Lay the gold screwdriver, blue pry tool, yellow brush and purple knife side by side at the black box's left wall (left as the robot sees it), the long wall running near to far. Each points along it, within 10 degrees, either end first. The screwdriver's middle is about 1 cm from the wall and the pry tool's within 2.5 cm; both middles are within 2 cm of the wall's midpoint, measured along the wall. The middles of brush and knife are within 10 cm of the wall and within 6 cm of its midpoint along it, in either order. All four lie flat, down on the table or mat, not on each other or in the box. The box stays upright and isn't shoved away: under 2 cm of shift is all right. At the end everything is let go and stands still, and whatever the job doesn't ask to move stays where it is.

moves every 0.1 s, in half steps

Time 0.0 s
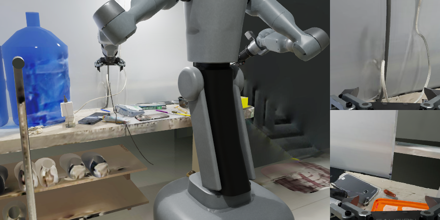C513 R586537662443559557572504569101e641500532 L428535612480558579597500525101e467485466

L529500502491498495500
L560502505481496493500
L583494512480496492500e443478525
L560494509488498494500e438456514
L558498506487502495500
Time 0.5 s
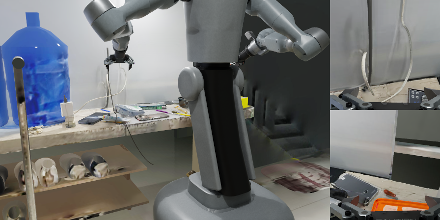C513 R586537662443559557572504569101e641500532 L440536613480569569596498529101e458482471

L567506501481496493500
L580500506479498492500e410466563
L559502503487502495500e430460549
L552502502487500495460
L565510498480496492460
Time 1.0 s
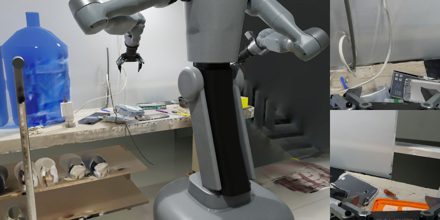C513 R586537662443559557572504569101e641500532 L455537613482580557594498534083e444479484

L581504503479496492460e464556592
L559504503486498493460e470526567
L559504503488500493472
L563510497481496493484
L583508503480498490500e448498624
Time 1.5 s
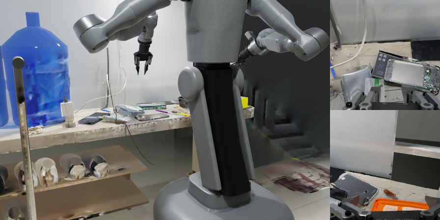C513 R586537662443559557572504569101e641500532 L472538613486589543593497538034e438490505

L555504505488500493500e435446591
L539510493484496499500e426406601
L562514491480494494500
L571514491475496494500e447388658
L543512493483498497500e473424606
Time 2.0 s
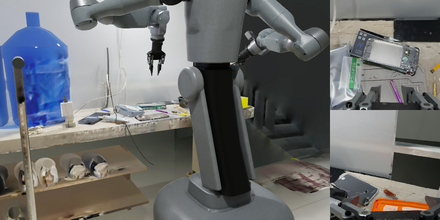C513 R586537662443559557572504569101e641500532 L487539612490595529591497542034e423470536

L542510496483498497500
L560512491479496492500
L571508500479496492500
L542508500488496497500e512458581
L544506499488496497500e517470574
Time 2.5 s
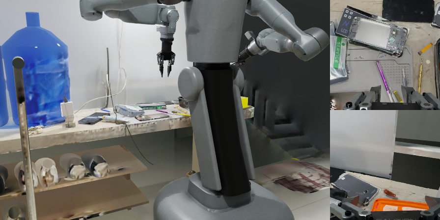C513 R586537662443559557572504569101e641500532 L501541611495599514589498545034e425461559

L558508492480494494500
L567508497479496492500
L546504503488496494500
L537502503495498498500e520480546
L537502498e520476546
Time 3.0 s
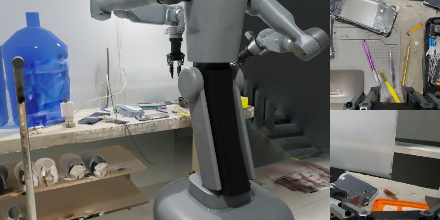C513 R586537662443559557572504569101e641500532 L514542609499600502588500548034e431459575

L532504498498500501500
L527504496
L523502498
L518502496497500499500e511494519
L516502497e510496515
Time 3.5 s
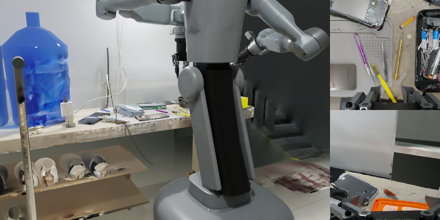C513 R586537662443559557572504569101e641500532 L520542608499600500588500548034e435458582

L513502500
L514502498
L514504498
L510504498
L504502498
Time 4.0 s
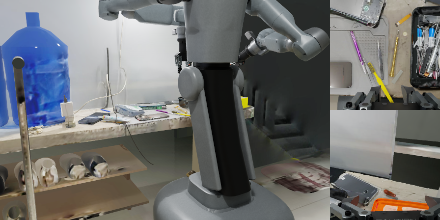C513 R586537662443559557572504569101e641500532 L523542608499600500588500548034e437459585

hold
hold
hold
L499528512497502499485
L499556525497506499485
L496558524498504501489
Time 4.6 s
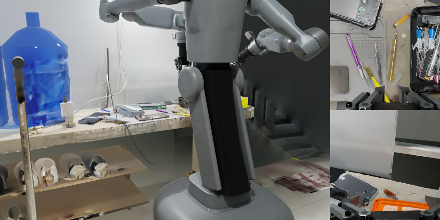C513 R586537662443559557572504569101e641500532 L523549611500600499589501546021e438461585

L496558520500506500500
L498564519500508500500
L496564515498506501500
L497564517500506500500
L496564515500506500500
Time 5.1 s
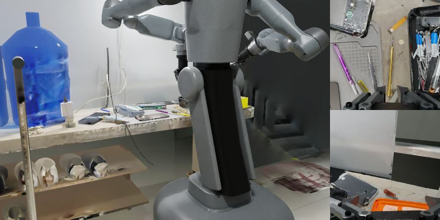C513 R586537662443559557572504569101e641500532 L522564616500600500592500540019e440467586

L498560510498506501500
L499538507
L498530505
L500530504500504500500
L500532500
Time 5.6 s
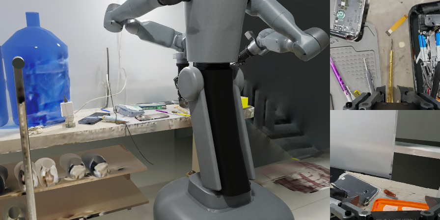C513 R586537662443559557572504569101e641500532 L522574618500600500593501537019e442471587

L500526500
L498520501
L499516503
L501516502500502500500
L503518501
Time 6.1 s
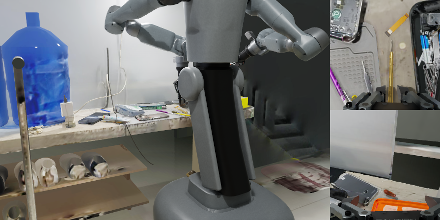C513 R586537662443559557572504569101e641500532 L522578618499600500593501536019e443473587

L500518500
L500512500
L500504500
hold
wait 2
L500518500500502500500
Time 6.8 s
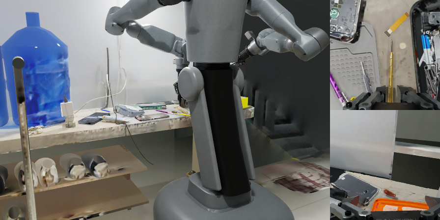C513 R586537662443559557572504569101e641500532 L522581618500600500593501536019e444475587

L500534500
L499536498
L500528500
L500518500
L499514498e500514491
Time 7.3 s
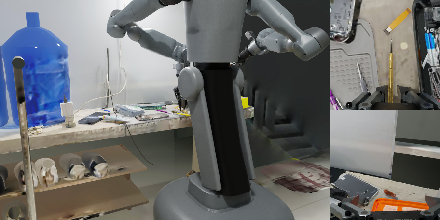C513 R586537662443559557572504569101e641500532 L522587618499600500594501535019e445478587

L500506500500500500482e498512492
L498502501499500498482
L496500502500500500489
L496500502500498500495
L496500502500498500495
L498500501500500500495
L498494501
L498486501
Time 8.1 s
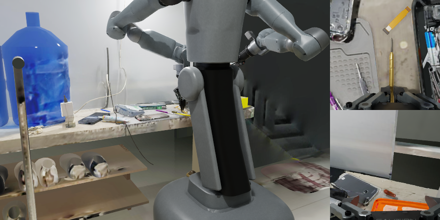C513 R586537662443559557572504569101e641500532 L522587618500600499594501535007e445479586

L499472503
L499464503
L499476503
L500490500
hold
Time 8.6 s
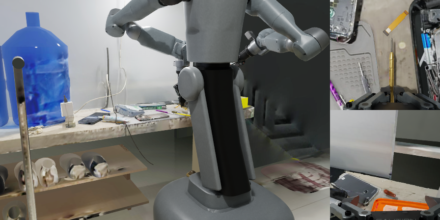C513 R586537662443559557572504569101e641500532 L522583618500600499594500535007e443476585

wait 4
L502496508507494486495
L503492516515490471495
L501496515517490465495
L507500514514490465495
L507504514514490465495e465522408
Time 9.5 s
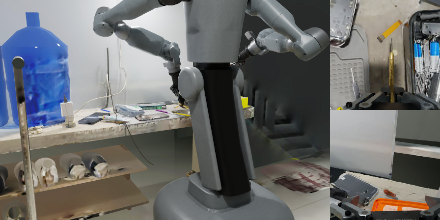C513 R586537662443559557572504569101e641500532 L524582623526596513587471540007e434477570

L504506518515490466495e471526407
L507514514513490472495
L506516517510492480495
L504516509507496486495
L502514508504498494495
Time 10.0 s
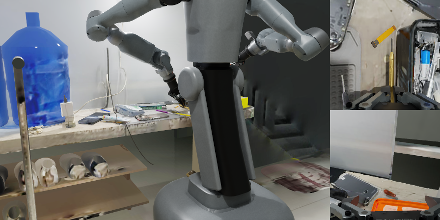C513 R586537662443559557572504569101e641500532 L527584626543587523577451541007e430481556

L503514505
L509514505
L505510502
L504510500
L505510502
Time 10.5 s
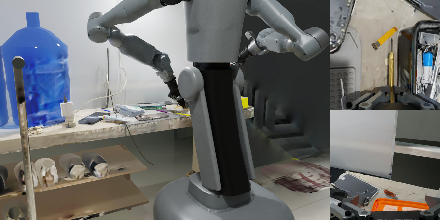C513 R586537662443559557572504569101e641500532 L527587627543587524576450542007e431483557

L504508500499500498514
L499504498500500500506
L498502496
L500502496
L500502496
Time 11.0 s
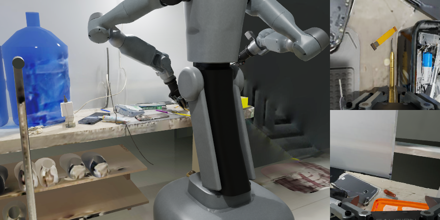C513 R586537662443559557572504569101e641500532 L528587627543587524576450542013e431483557

L498502496
L498504496
L498504496
L498504496
L500504496
L498504496
L498502496
L500502496
L500502496
L499504498
L499502498
hold
hold
L501502497
L501502497
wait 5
L496496497
L494490496
L486476493
L483464492
L465438488498496501500
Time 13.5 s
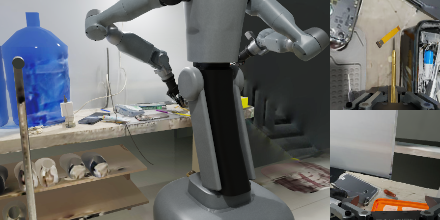C513 R586537662443559557572504569101e641500532 L524582624543588523576452543013e429479553

L450416484495492504500
L435410484497488508506
L431418484499488507506e476460427
L422428484498488505505e482464420
L416432487498488505500
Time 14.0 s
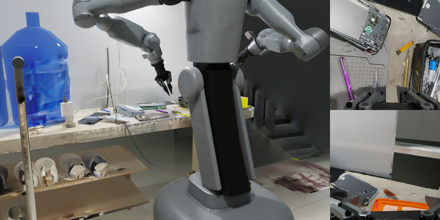C513 R586537662443559557572504569101e641500532 L505564619534591523574459553018e423468538

L423444492499490507500
L433454494498492505500
L439462493497492504500
L432464497498492505500e501486451
L433466494498492505500e504492452
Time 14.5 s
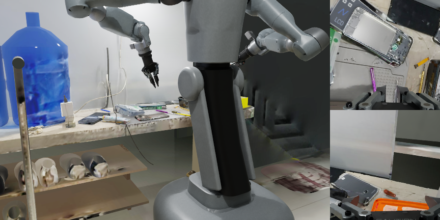C513 R586537662443559557572504569101e641500532 L489555616528593522572464559018e421461526

L432468497500492504500
L429472496500492504500
L428474497499490507500
L428474497499490507500
L428476497498492505500
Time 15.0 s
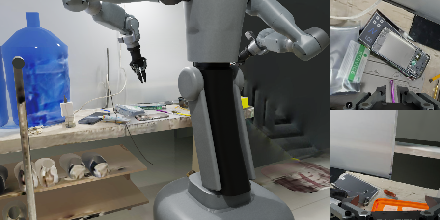C513 R586537662443559557572504569101e641500532 L471548614522595521569470565018e422456516

L422478495498490505500
L423478497498490505500
L423482497498490505500
L423484497498490505500e505500478
L422484495498492505500e506502480
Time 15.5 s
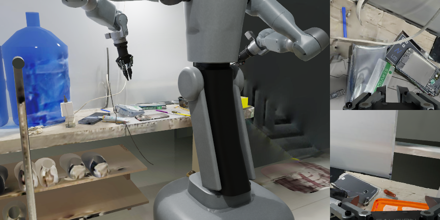C513 R586537662443559557572504569101e641500532 L452545611516597520566475571018e423453510

L423486497498492505500
L420488496499490507500
L422490495499490507500
L422492495498490505500
L422494495498492505500
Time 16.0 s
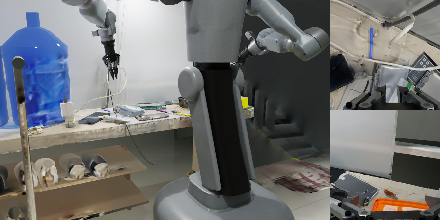C513 R586537662443559557572504569101e641500532 L434543609510598518561480576018e424452507

L427496495498492505500
L450496497500494504500
L460498499
L462498498
L462498498
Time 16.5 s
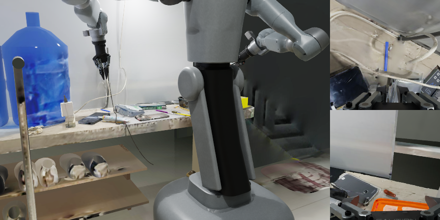C513 R586537662443559557572504569101e641500532 L424544607507598517560482578018e424452507

L469498499
L474498501
L478498500
L480498500
L483498501
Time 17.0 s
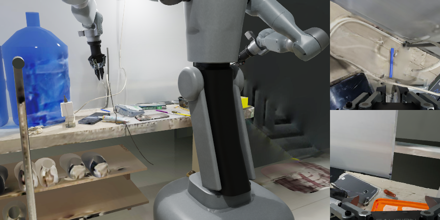C513 R586537662443559557572504569101e641500532 L417544607507598517559482578018e424451507

L482498500
L483500497
L489500496e498470505
L496502497e499482503
hold
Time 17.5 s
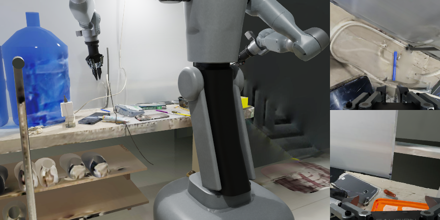C513 R586537662443559557572504569101e641500532 L415544606506598517559482579018e423446508

hold
L500496504
L500496504
L500498504
L502498504
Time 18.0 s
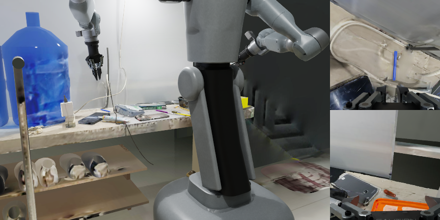C513 R586537662443559557572504569101e641500532 L415544606507598517559482579018e423445508

L502498504
L500496504
L502496504
L502496504
L502498504
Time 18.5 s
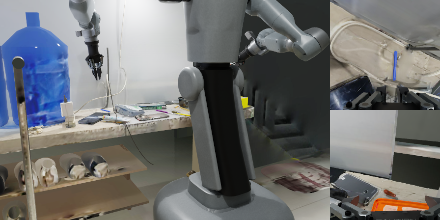C513 R586537662443559557572504569101e641500532 L415544606507598517559482579018e423445508

L502498504
L502498504
L502498504
L502498504
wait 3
L495528509
L492556515501500497500
L492562506
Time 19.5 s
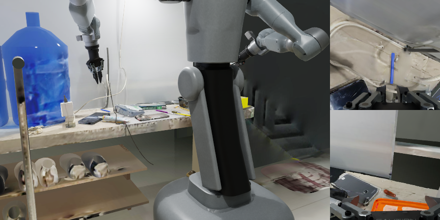C513 R586537662443559557572504569101e641500532 L415551609508598518560481578018e422446512

L488562508
L490566516499498498500
L492568515
L489566519499498498500
L494562520
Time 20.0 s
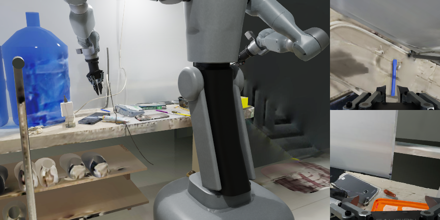C513 R586537662443559557572504569101e641500532 L414566614510598518559479578018e420450521

L495556518
L495540513
L496532511497498499500
L496528511
L498524510
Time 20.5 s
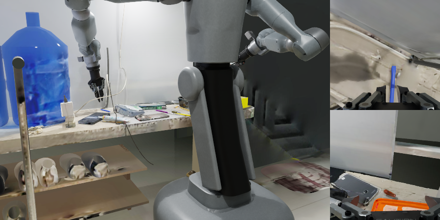C513 R586537662443559557572504569101e641500532 L414575618511598518558480578018e420453529

L499520507
L498516505
L500516504
L497516504
L499516503e500496520
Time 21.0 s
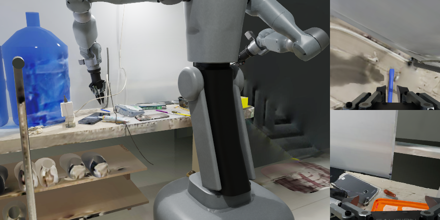C513 R586537662443559557572504569101e641500532 L414578620511598517558480579018e420455532

L497512504e500494518
L498506501
hold
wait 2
L500516504499498498500
L502532510
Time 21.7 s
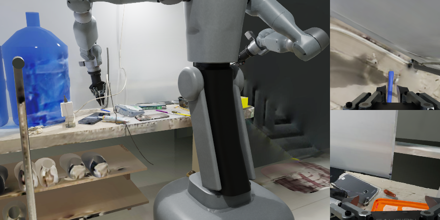C513 R586537662443559557572504569101e641500532 L414582621511598517558479579018e420455536

L503536507
L501530502
L498520501
L498514501
L497508499500498500491
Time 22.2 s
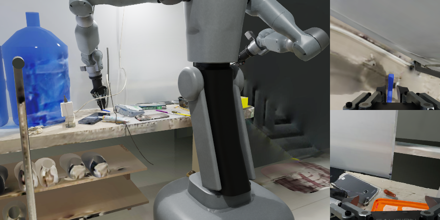C513 R586537662443559557572504569101e641500532 L415587622511598517557479579017e420458539

L499506498500498500491
L499504498500500500485
L499502498500500500490
L499500498500500500495
L499500498500500500495
L499502498500500500495
L498494496
L497488493
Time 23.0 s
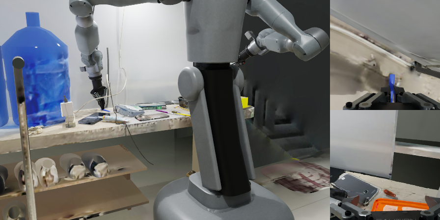C513 R586537662443559557572504569101e641500532 L415587622511598518557479579007e420458539

L490466489
L487448486
L490464494
L500488500
L506500499
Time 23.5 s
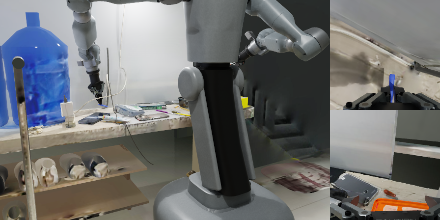C513 R586537662443559557572504569101e641500532 L413580620511598518557479579007e420454535

hold
hold
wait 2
L491478504504494503495
L483456510506488504495
L480440518510486502495
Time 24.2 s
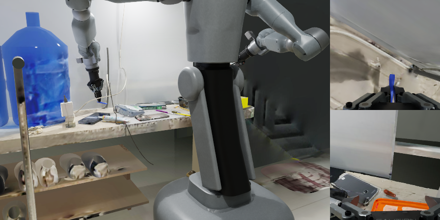C513 R586537662443559557572504569101e641500532 L411575621509597521553478582007e420453531

L484440518510488502495
L489442510505490502495
L497440508504492500495
L512440497
L523440483e506496448
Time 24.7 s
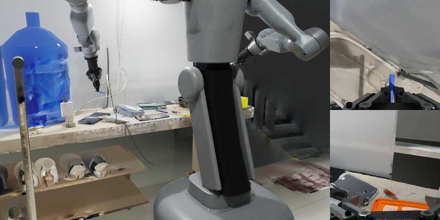C513 R586537662443559557572504569101e641500532 L410560621506597525547475585007e420448523

L544444472500508500495e508498443
L556446469501512497495
L575446471498518496495
L586442477496522497495
L588452494499522498495
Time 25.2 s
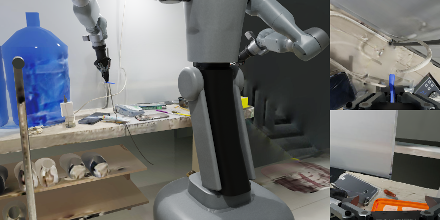C513 R586537662443559557572504569101e641500532 L426547614511597521557476579007e422447513

L578468501499520498495
L573476501499518498495
L546482505500512500495
L548490508501510497495
L561496511501510497495
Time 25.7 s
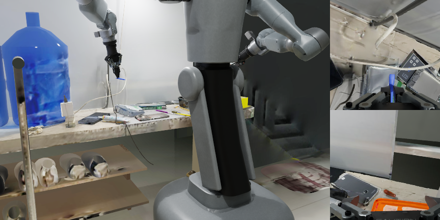C513 R586537662443559557572504569101e641500532 L441543614515597519565476572007e422446513

L576496511503512496495
L551496505501510497495e497510508
L550502507501508497495
L561506513503508496495
L577508512505512496495
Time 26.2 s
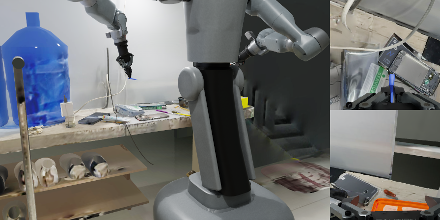C513 R586537662443559557572504569101e641500532 L454544616519596519570473567007e421448517

L547504506504508498495
L548508508503506496495
L561514511503506496495
L578518510504508494495
L549512505503506496495e499518516
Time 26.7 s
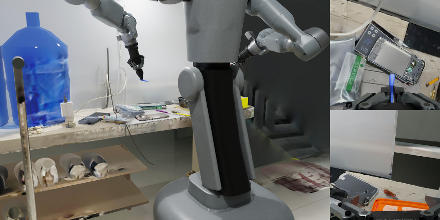C513 R586537662443559557572504569101e641500532 L470547619523595521573468561007e420450523

L545516505503506496495e499522516
L557516513504506494495
L574522511505508491495
L545514507503504496495
L544520504503504496495
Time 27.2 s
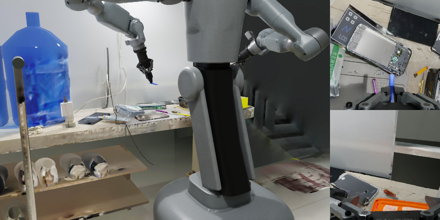C513 R586537662443559557572504569101e641500532 L483551621528593523574464557007e420455528

L556526511504504494495
L570532509503506492495e506542531
L543520506502504495495e505534515
L538522511504504494495
L546530518506504495495
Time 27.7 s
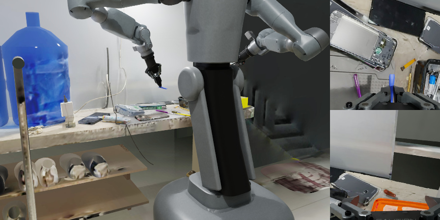C513 R586537662443559557572504569101e641500532 L496557624534591525574458553007e421462534

L561542513504504494495
L538528506
L533532509500502496495e510538517
L539542517502502495495e516548524
L552550517502502495495
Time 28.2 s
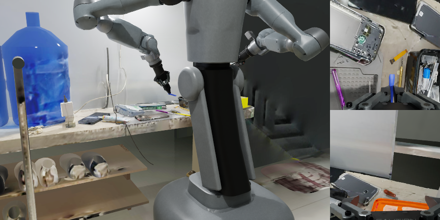C513 R586537662443559557572504569101e641500532 L507566625539589525573454550007e423470540

L527530516
L527536511501500497495
L533550518503500496495
L540558514
L521538512
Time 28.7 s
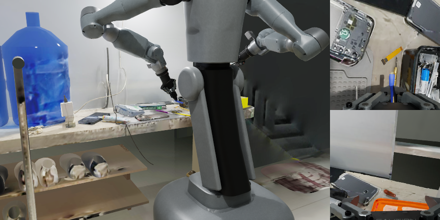C513 R586537662443559557572504569101e641500532 L517577630541587526572451549007e427479548

L517530512e515530513
L514532511502502499495e515530508
L516530510
L508522512
L508516507
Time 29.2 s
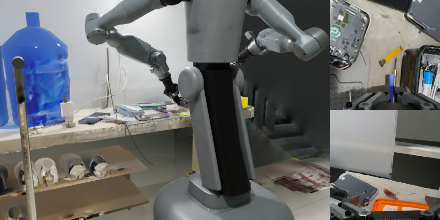C513 R586537662443559557572504569101e641500532 L520583632542587527572450548007e430485551

L505516506
L504516505
L506516504
L504512503
L504510503
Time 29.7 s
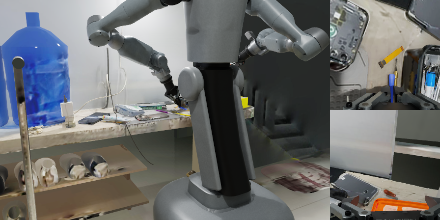C513 R586537662443559557572504569101e641500532 L522586633542587527572450548007e432486552

L502510504
L503506501500500500514
L497502499500500500506
hold
hold
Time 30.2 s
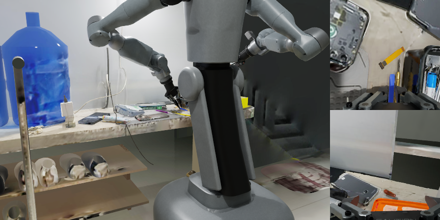C513 R586537662443559557572504569101e641500532 L522587633542587527572450548013e432487553

hold
hold
L496494497
L494488496
L490476494
L485466492
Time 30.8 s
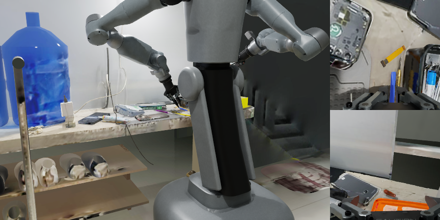C513 R586537662443559557572504569101e641500532 L520584632542587526572450548012e431485551

L474464482492494511507
L466468470485488520507
L469472464483488521506
L465480459482488522500
L461486461482486522500e503506501
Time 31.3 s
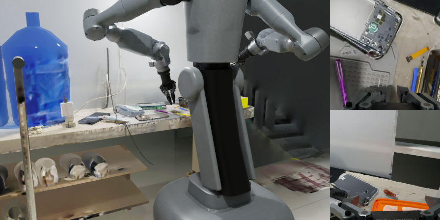C513 R586537662443559557572504569101e641500532 L509579622523596516574472562019e429481551

L466488461483488521500e505510502
L485492478492494511500
L487494482492494511500
L477496475489490514500
L482496475488492512500
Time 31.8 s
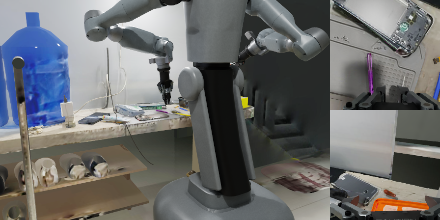C513 R586537662443559557572504569101e641500532 L503578615509599506571489570019e429482553

L490498485494496507500
L491502491496498506500
L490506487494498505500
L490506489495496504500
L489506490496496506500e498486514
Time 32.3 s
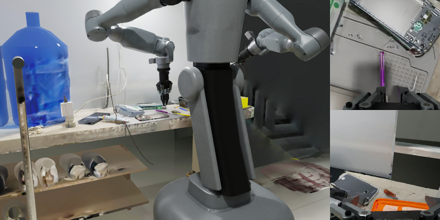C513 R586537662443559557572504569101e641500532 L500578612504600502569495572019e430482554

L490506489496498506500e497482517
L492504493495498504500
L491506491495498504500
L493504494
hold
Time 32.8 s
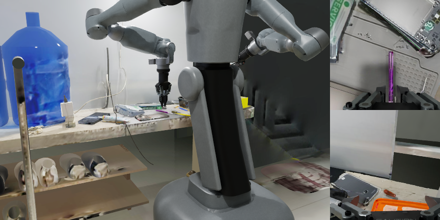C513 R586537662443559557572504569101e641500532 L498580609500600499568501573019e430479556

Le499492507
Le499492507
hold
hold
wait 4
L501516502
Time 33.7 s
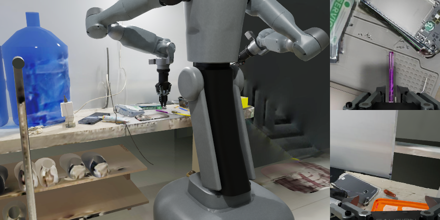C513 R586537662443559557572504569101e641500532 L498580609500600499568501573019e429479557

L503530501500498500500
L501536497
L499530498
L497520499
L497514499
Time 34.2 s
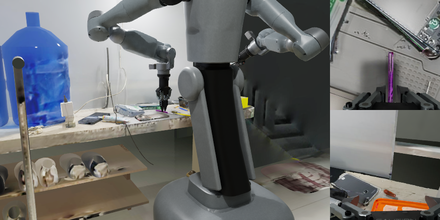C513 R586537662443559557572504569101e641500532 L498586609500600499567501574019e431481558

L498508501500500500481
L500504500500500500481
L499502498500500500489
L499502498500500500495
L499502498500500500495e498494505
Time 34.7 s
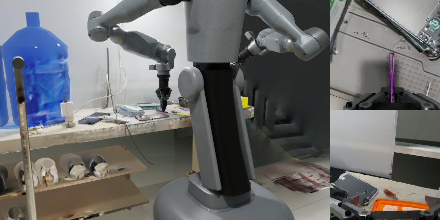C513 R586537662443559557572504569101e641500532 L498587610500600500567500574007e431481558

L499500498500500500495e498494505
L499494498
L499488498
L499466498
L498446501
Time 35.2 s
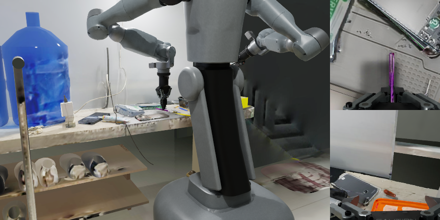C513 R586537662443559557572504569101e641500532 L498583609500600499567501574007e430479558

L500460504
L501486502
hold
hold
L522492514500512500495
L548484531500524500495
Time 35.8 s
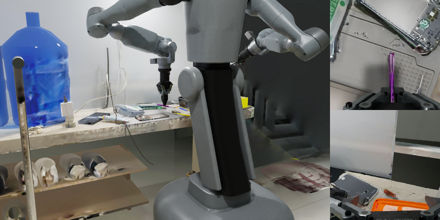C513 R586537662443559557572504569101e641500532 L501578611500600499571501570007e430478561

L541486529500520500495
L538496529500518500495
L548502535500522500495
L544502532500520500495
L538510529501518502495e530496554
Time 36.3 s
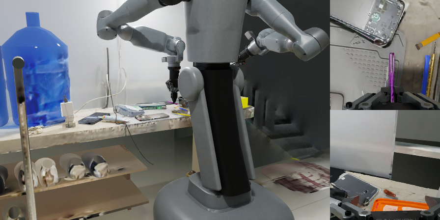C513 R586537662443559557572504569101e641500532 L512578618500600499583500556007e437480574

L541516529501520502495e534496557
L542514529500520500495
L526520521498508501495
L517524516
L514524511
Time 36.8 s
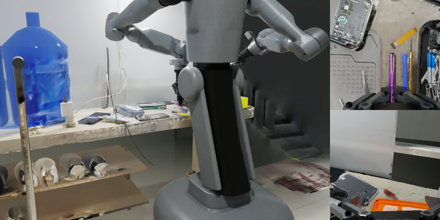C513 R586537662443559557572504569101e641500532 L520582623500600499588501548007e444481583

L511520508
L507512506
L503512501e504494509
L501512502e503494507
L497514504
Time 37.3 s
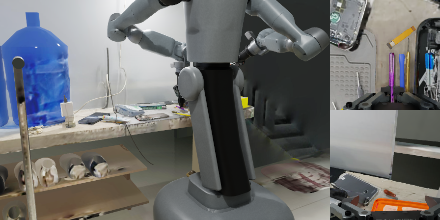C513 R586537662443559557572504569101e641500532 L521585624500600499587501548007e446481585

L499512503
L500512500
L502510499
L501506502500502500514
L501502502500502500507
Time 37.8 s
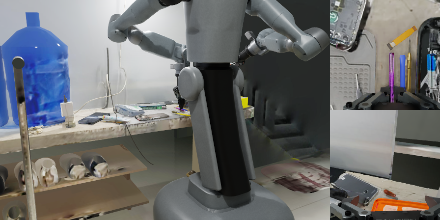C513 R586537662443559557572504569101e641500532 L521587624500600499588501548011e446482585

L501500502502500499505
hold
hold
hold
hold
L500494500
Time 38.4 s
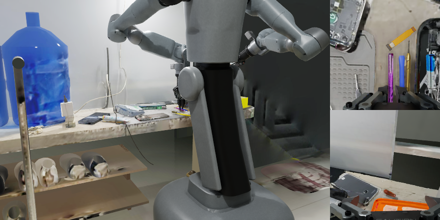C513 R586537662443559557572504569101e641500532 L521587624500600500587500548014e446482585

L500488500
L500472500
L499460503
L505458478500484500510
L508462452500468500510
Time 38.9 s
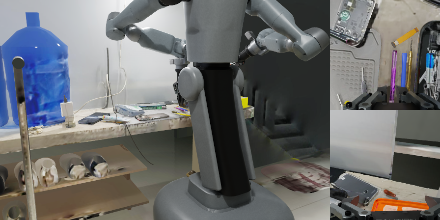C513 R586537662443559557572504569101e641500532 L521580621499600500583501556019e444480584

L515474429499466498508
L516482426499466498500
L513492452500480500500
L512496459500484500500
L507498455500478500500e493504486
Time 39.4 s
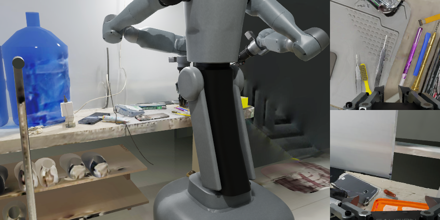C513 R586537662443559557572504569101e641500532 L524577608499600500566501575023e442484578

L508500447499478498500e492506484
L504498471500488500500
L505504478500492500500
L503506479500490500500
L505508473499492498500
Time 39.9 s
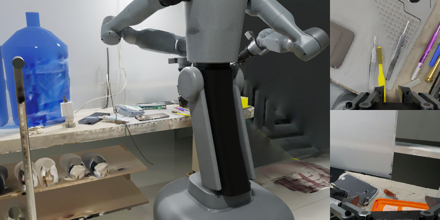C513 R586537662443559557572504569101e641500532 L525578600500600500557501582023e441485575

L503506483500494500500
L501506484500494500500
L502504486500494500500
L503504483498494501500
L504504485500494500500
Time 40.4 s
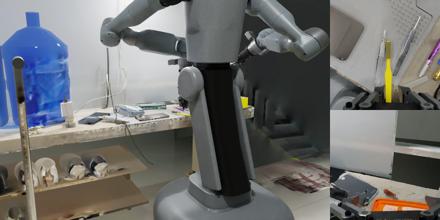C513 R586537662443559557572504569101e641500532 L525579597500600499552501585023e440487573

L504504489
L502502495
hold
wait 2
L496516502
L496532502
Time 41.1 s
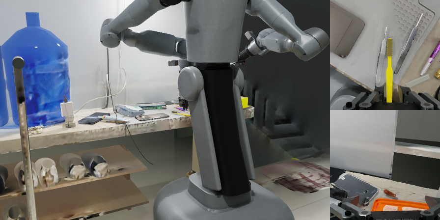C513 R586537662443559557572504569101e641500532 L526582596500600500551500586023e441488572

L496534500
L496528500
L498520501
L499516498e504516489
L500508500498500501477e503512492
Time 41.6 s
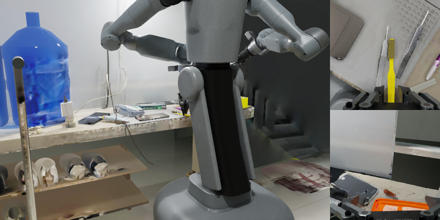C513 R586537662443559557572504569101e641500532 L526587595500600500551500586019e441491570

L500502500498500501477
L499500503500500500486
L503500501500500500493
L501500502500500500493
L501500502500500500493
L501492502
L501486502
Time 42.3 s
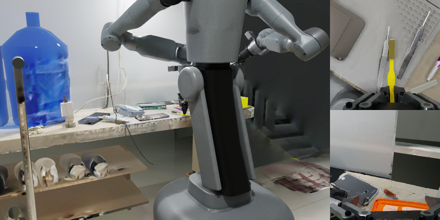C513 R586537662443559557572504569101e641500532 L525587595499600499551501586008e442491570

L502462504
L501446502
L504460503
L503486501
hold
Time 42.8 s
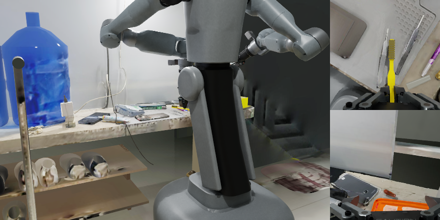C513 R586537662443559557572504569101e641500532 L525580595500600499551501586008e440488571

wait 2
L496490520499514498493
L493482537500530500493
L485488553503534501493
L489496552500534500493
L486502555500532500493
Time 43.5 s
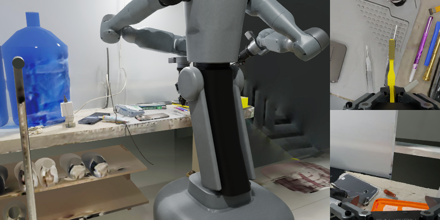C513 R586537662443559557572504569101e641500532 L523577604500600499572501569008e440483576

L488504559502534499493
L487510553500534500493e507468534
L488514550501532502493e510470535
L490512531501520502493
L492518520501508502493
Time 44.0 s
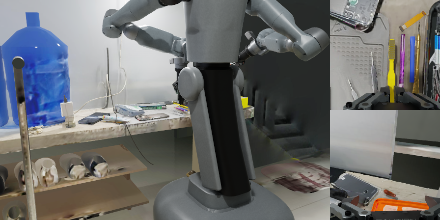C513 R586537662443559557572504569101e641500532 L521579615500600499587500550008e441478582

L495522518
L495524518
L497522512500502500493
L497514508
L499512503
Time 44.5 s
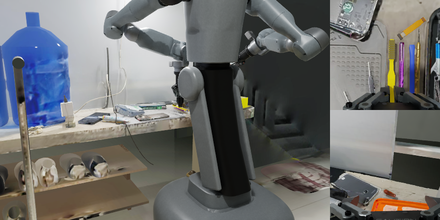C513 R586537662443559557572504569101e641500532 L519584619500600500587500549008e442479583

L501514502
L502518499
L502514499
L502512499
L502510499
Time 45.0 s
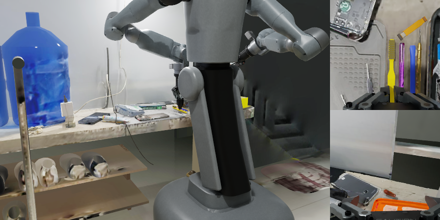C513 R586537662443559557572504569101e641500532 L520587619500600500587500549008e443480583

L502508499498502501514
L502504499498502501509
L500502500500500500507
hold
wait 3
L501494497
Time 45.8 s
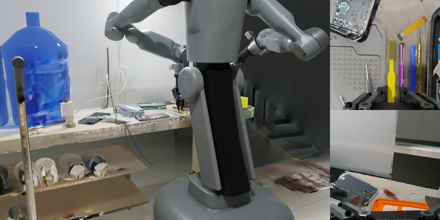C513 R586537662443559557572504569101e641500532 L520587619500600500587501549017e443480583

L501486497
L500470500
L500460504
L504428498
L506402490
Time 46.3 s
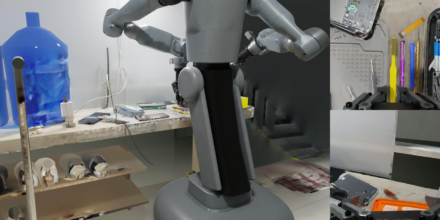C513 R586537662443559557572504569101e641500532 L519576617499600499587501549017e441475583

L513388485502504499534
L514390478502504499534
L513390481501504497525
L511390486501504497508
L505434496
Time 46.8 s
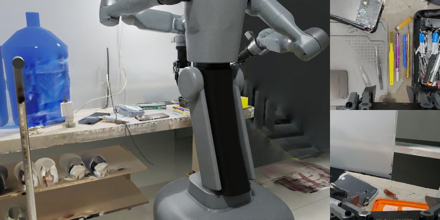C513 R586537662443559557572504569101e641500532 L522550613500600499588500547050e438465584

L504478500
hold
hold
hold
hold
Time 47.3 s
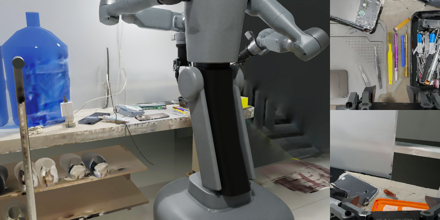C513 R586537662443559557572504569101e641500532 L522549613500600499588500547050e437464584

hold
hold
hold
hold
hold
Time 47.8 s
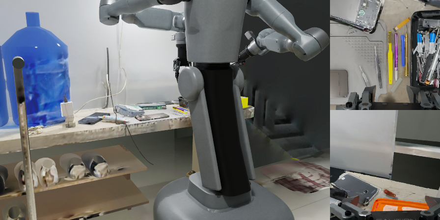C513 R586537662443559557572504569101e641500532 L522549613500600499588500547050e437464584

hold
hold
hold
hold
hold
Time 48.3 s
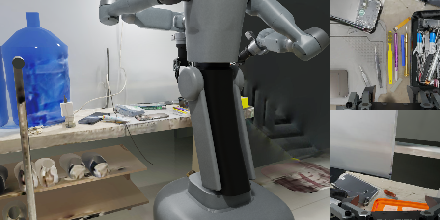C513 R586537662443559557572504569101e641500532 L522549613500600499588500547050e437464584

done
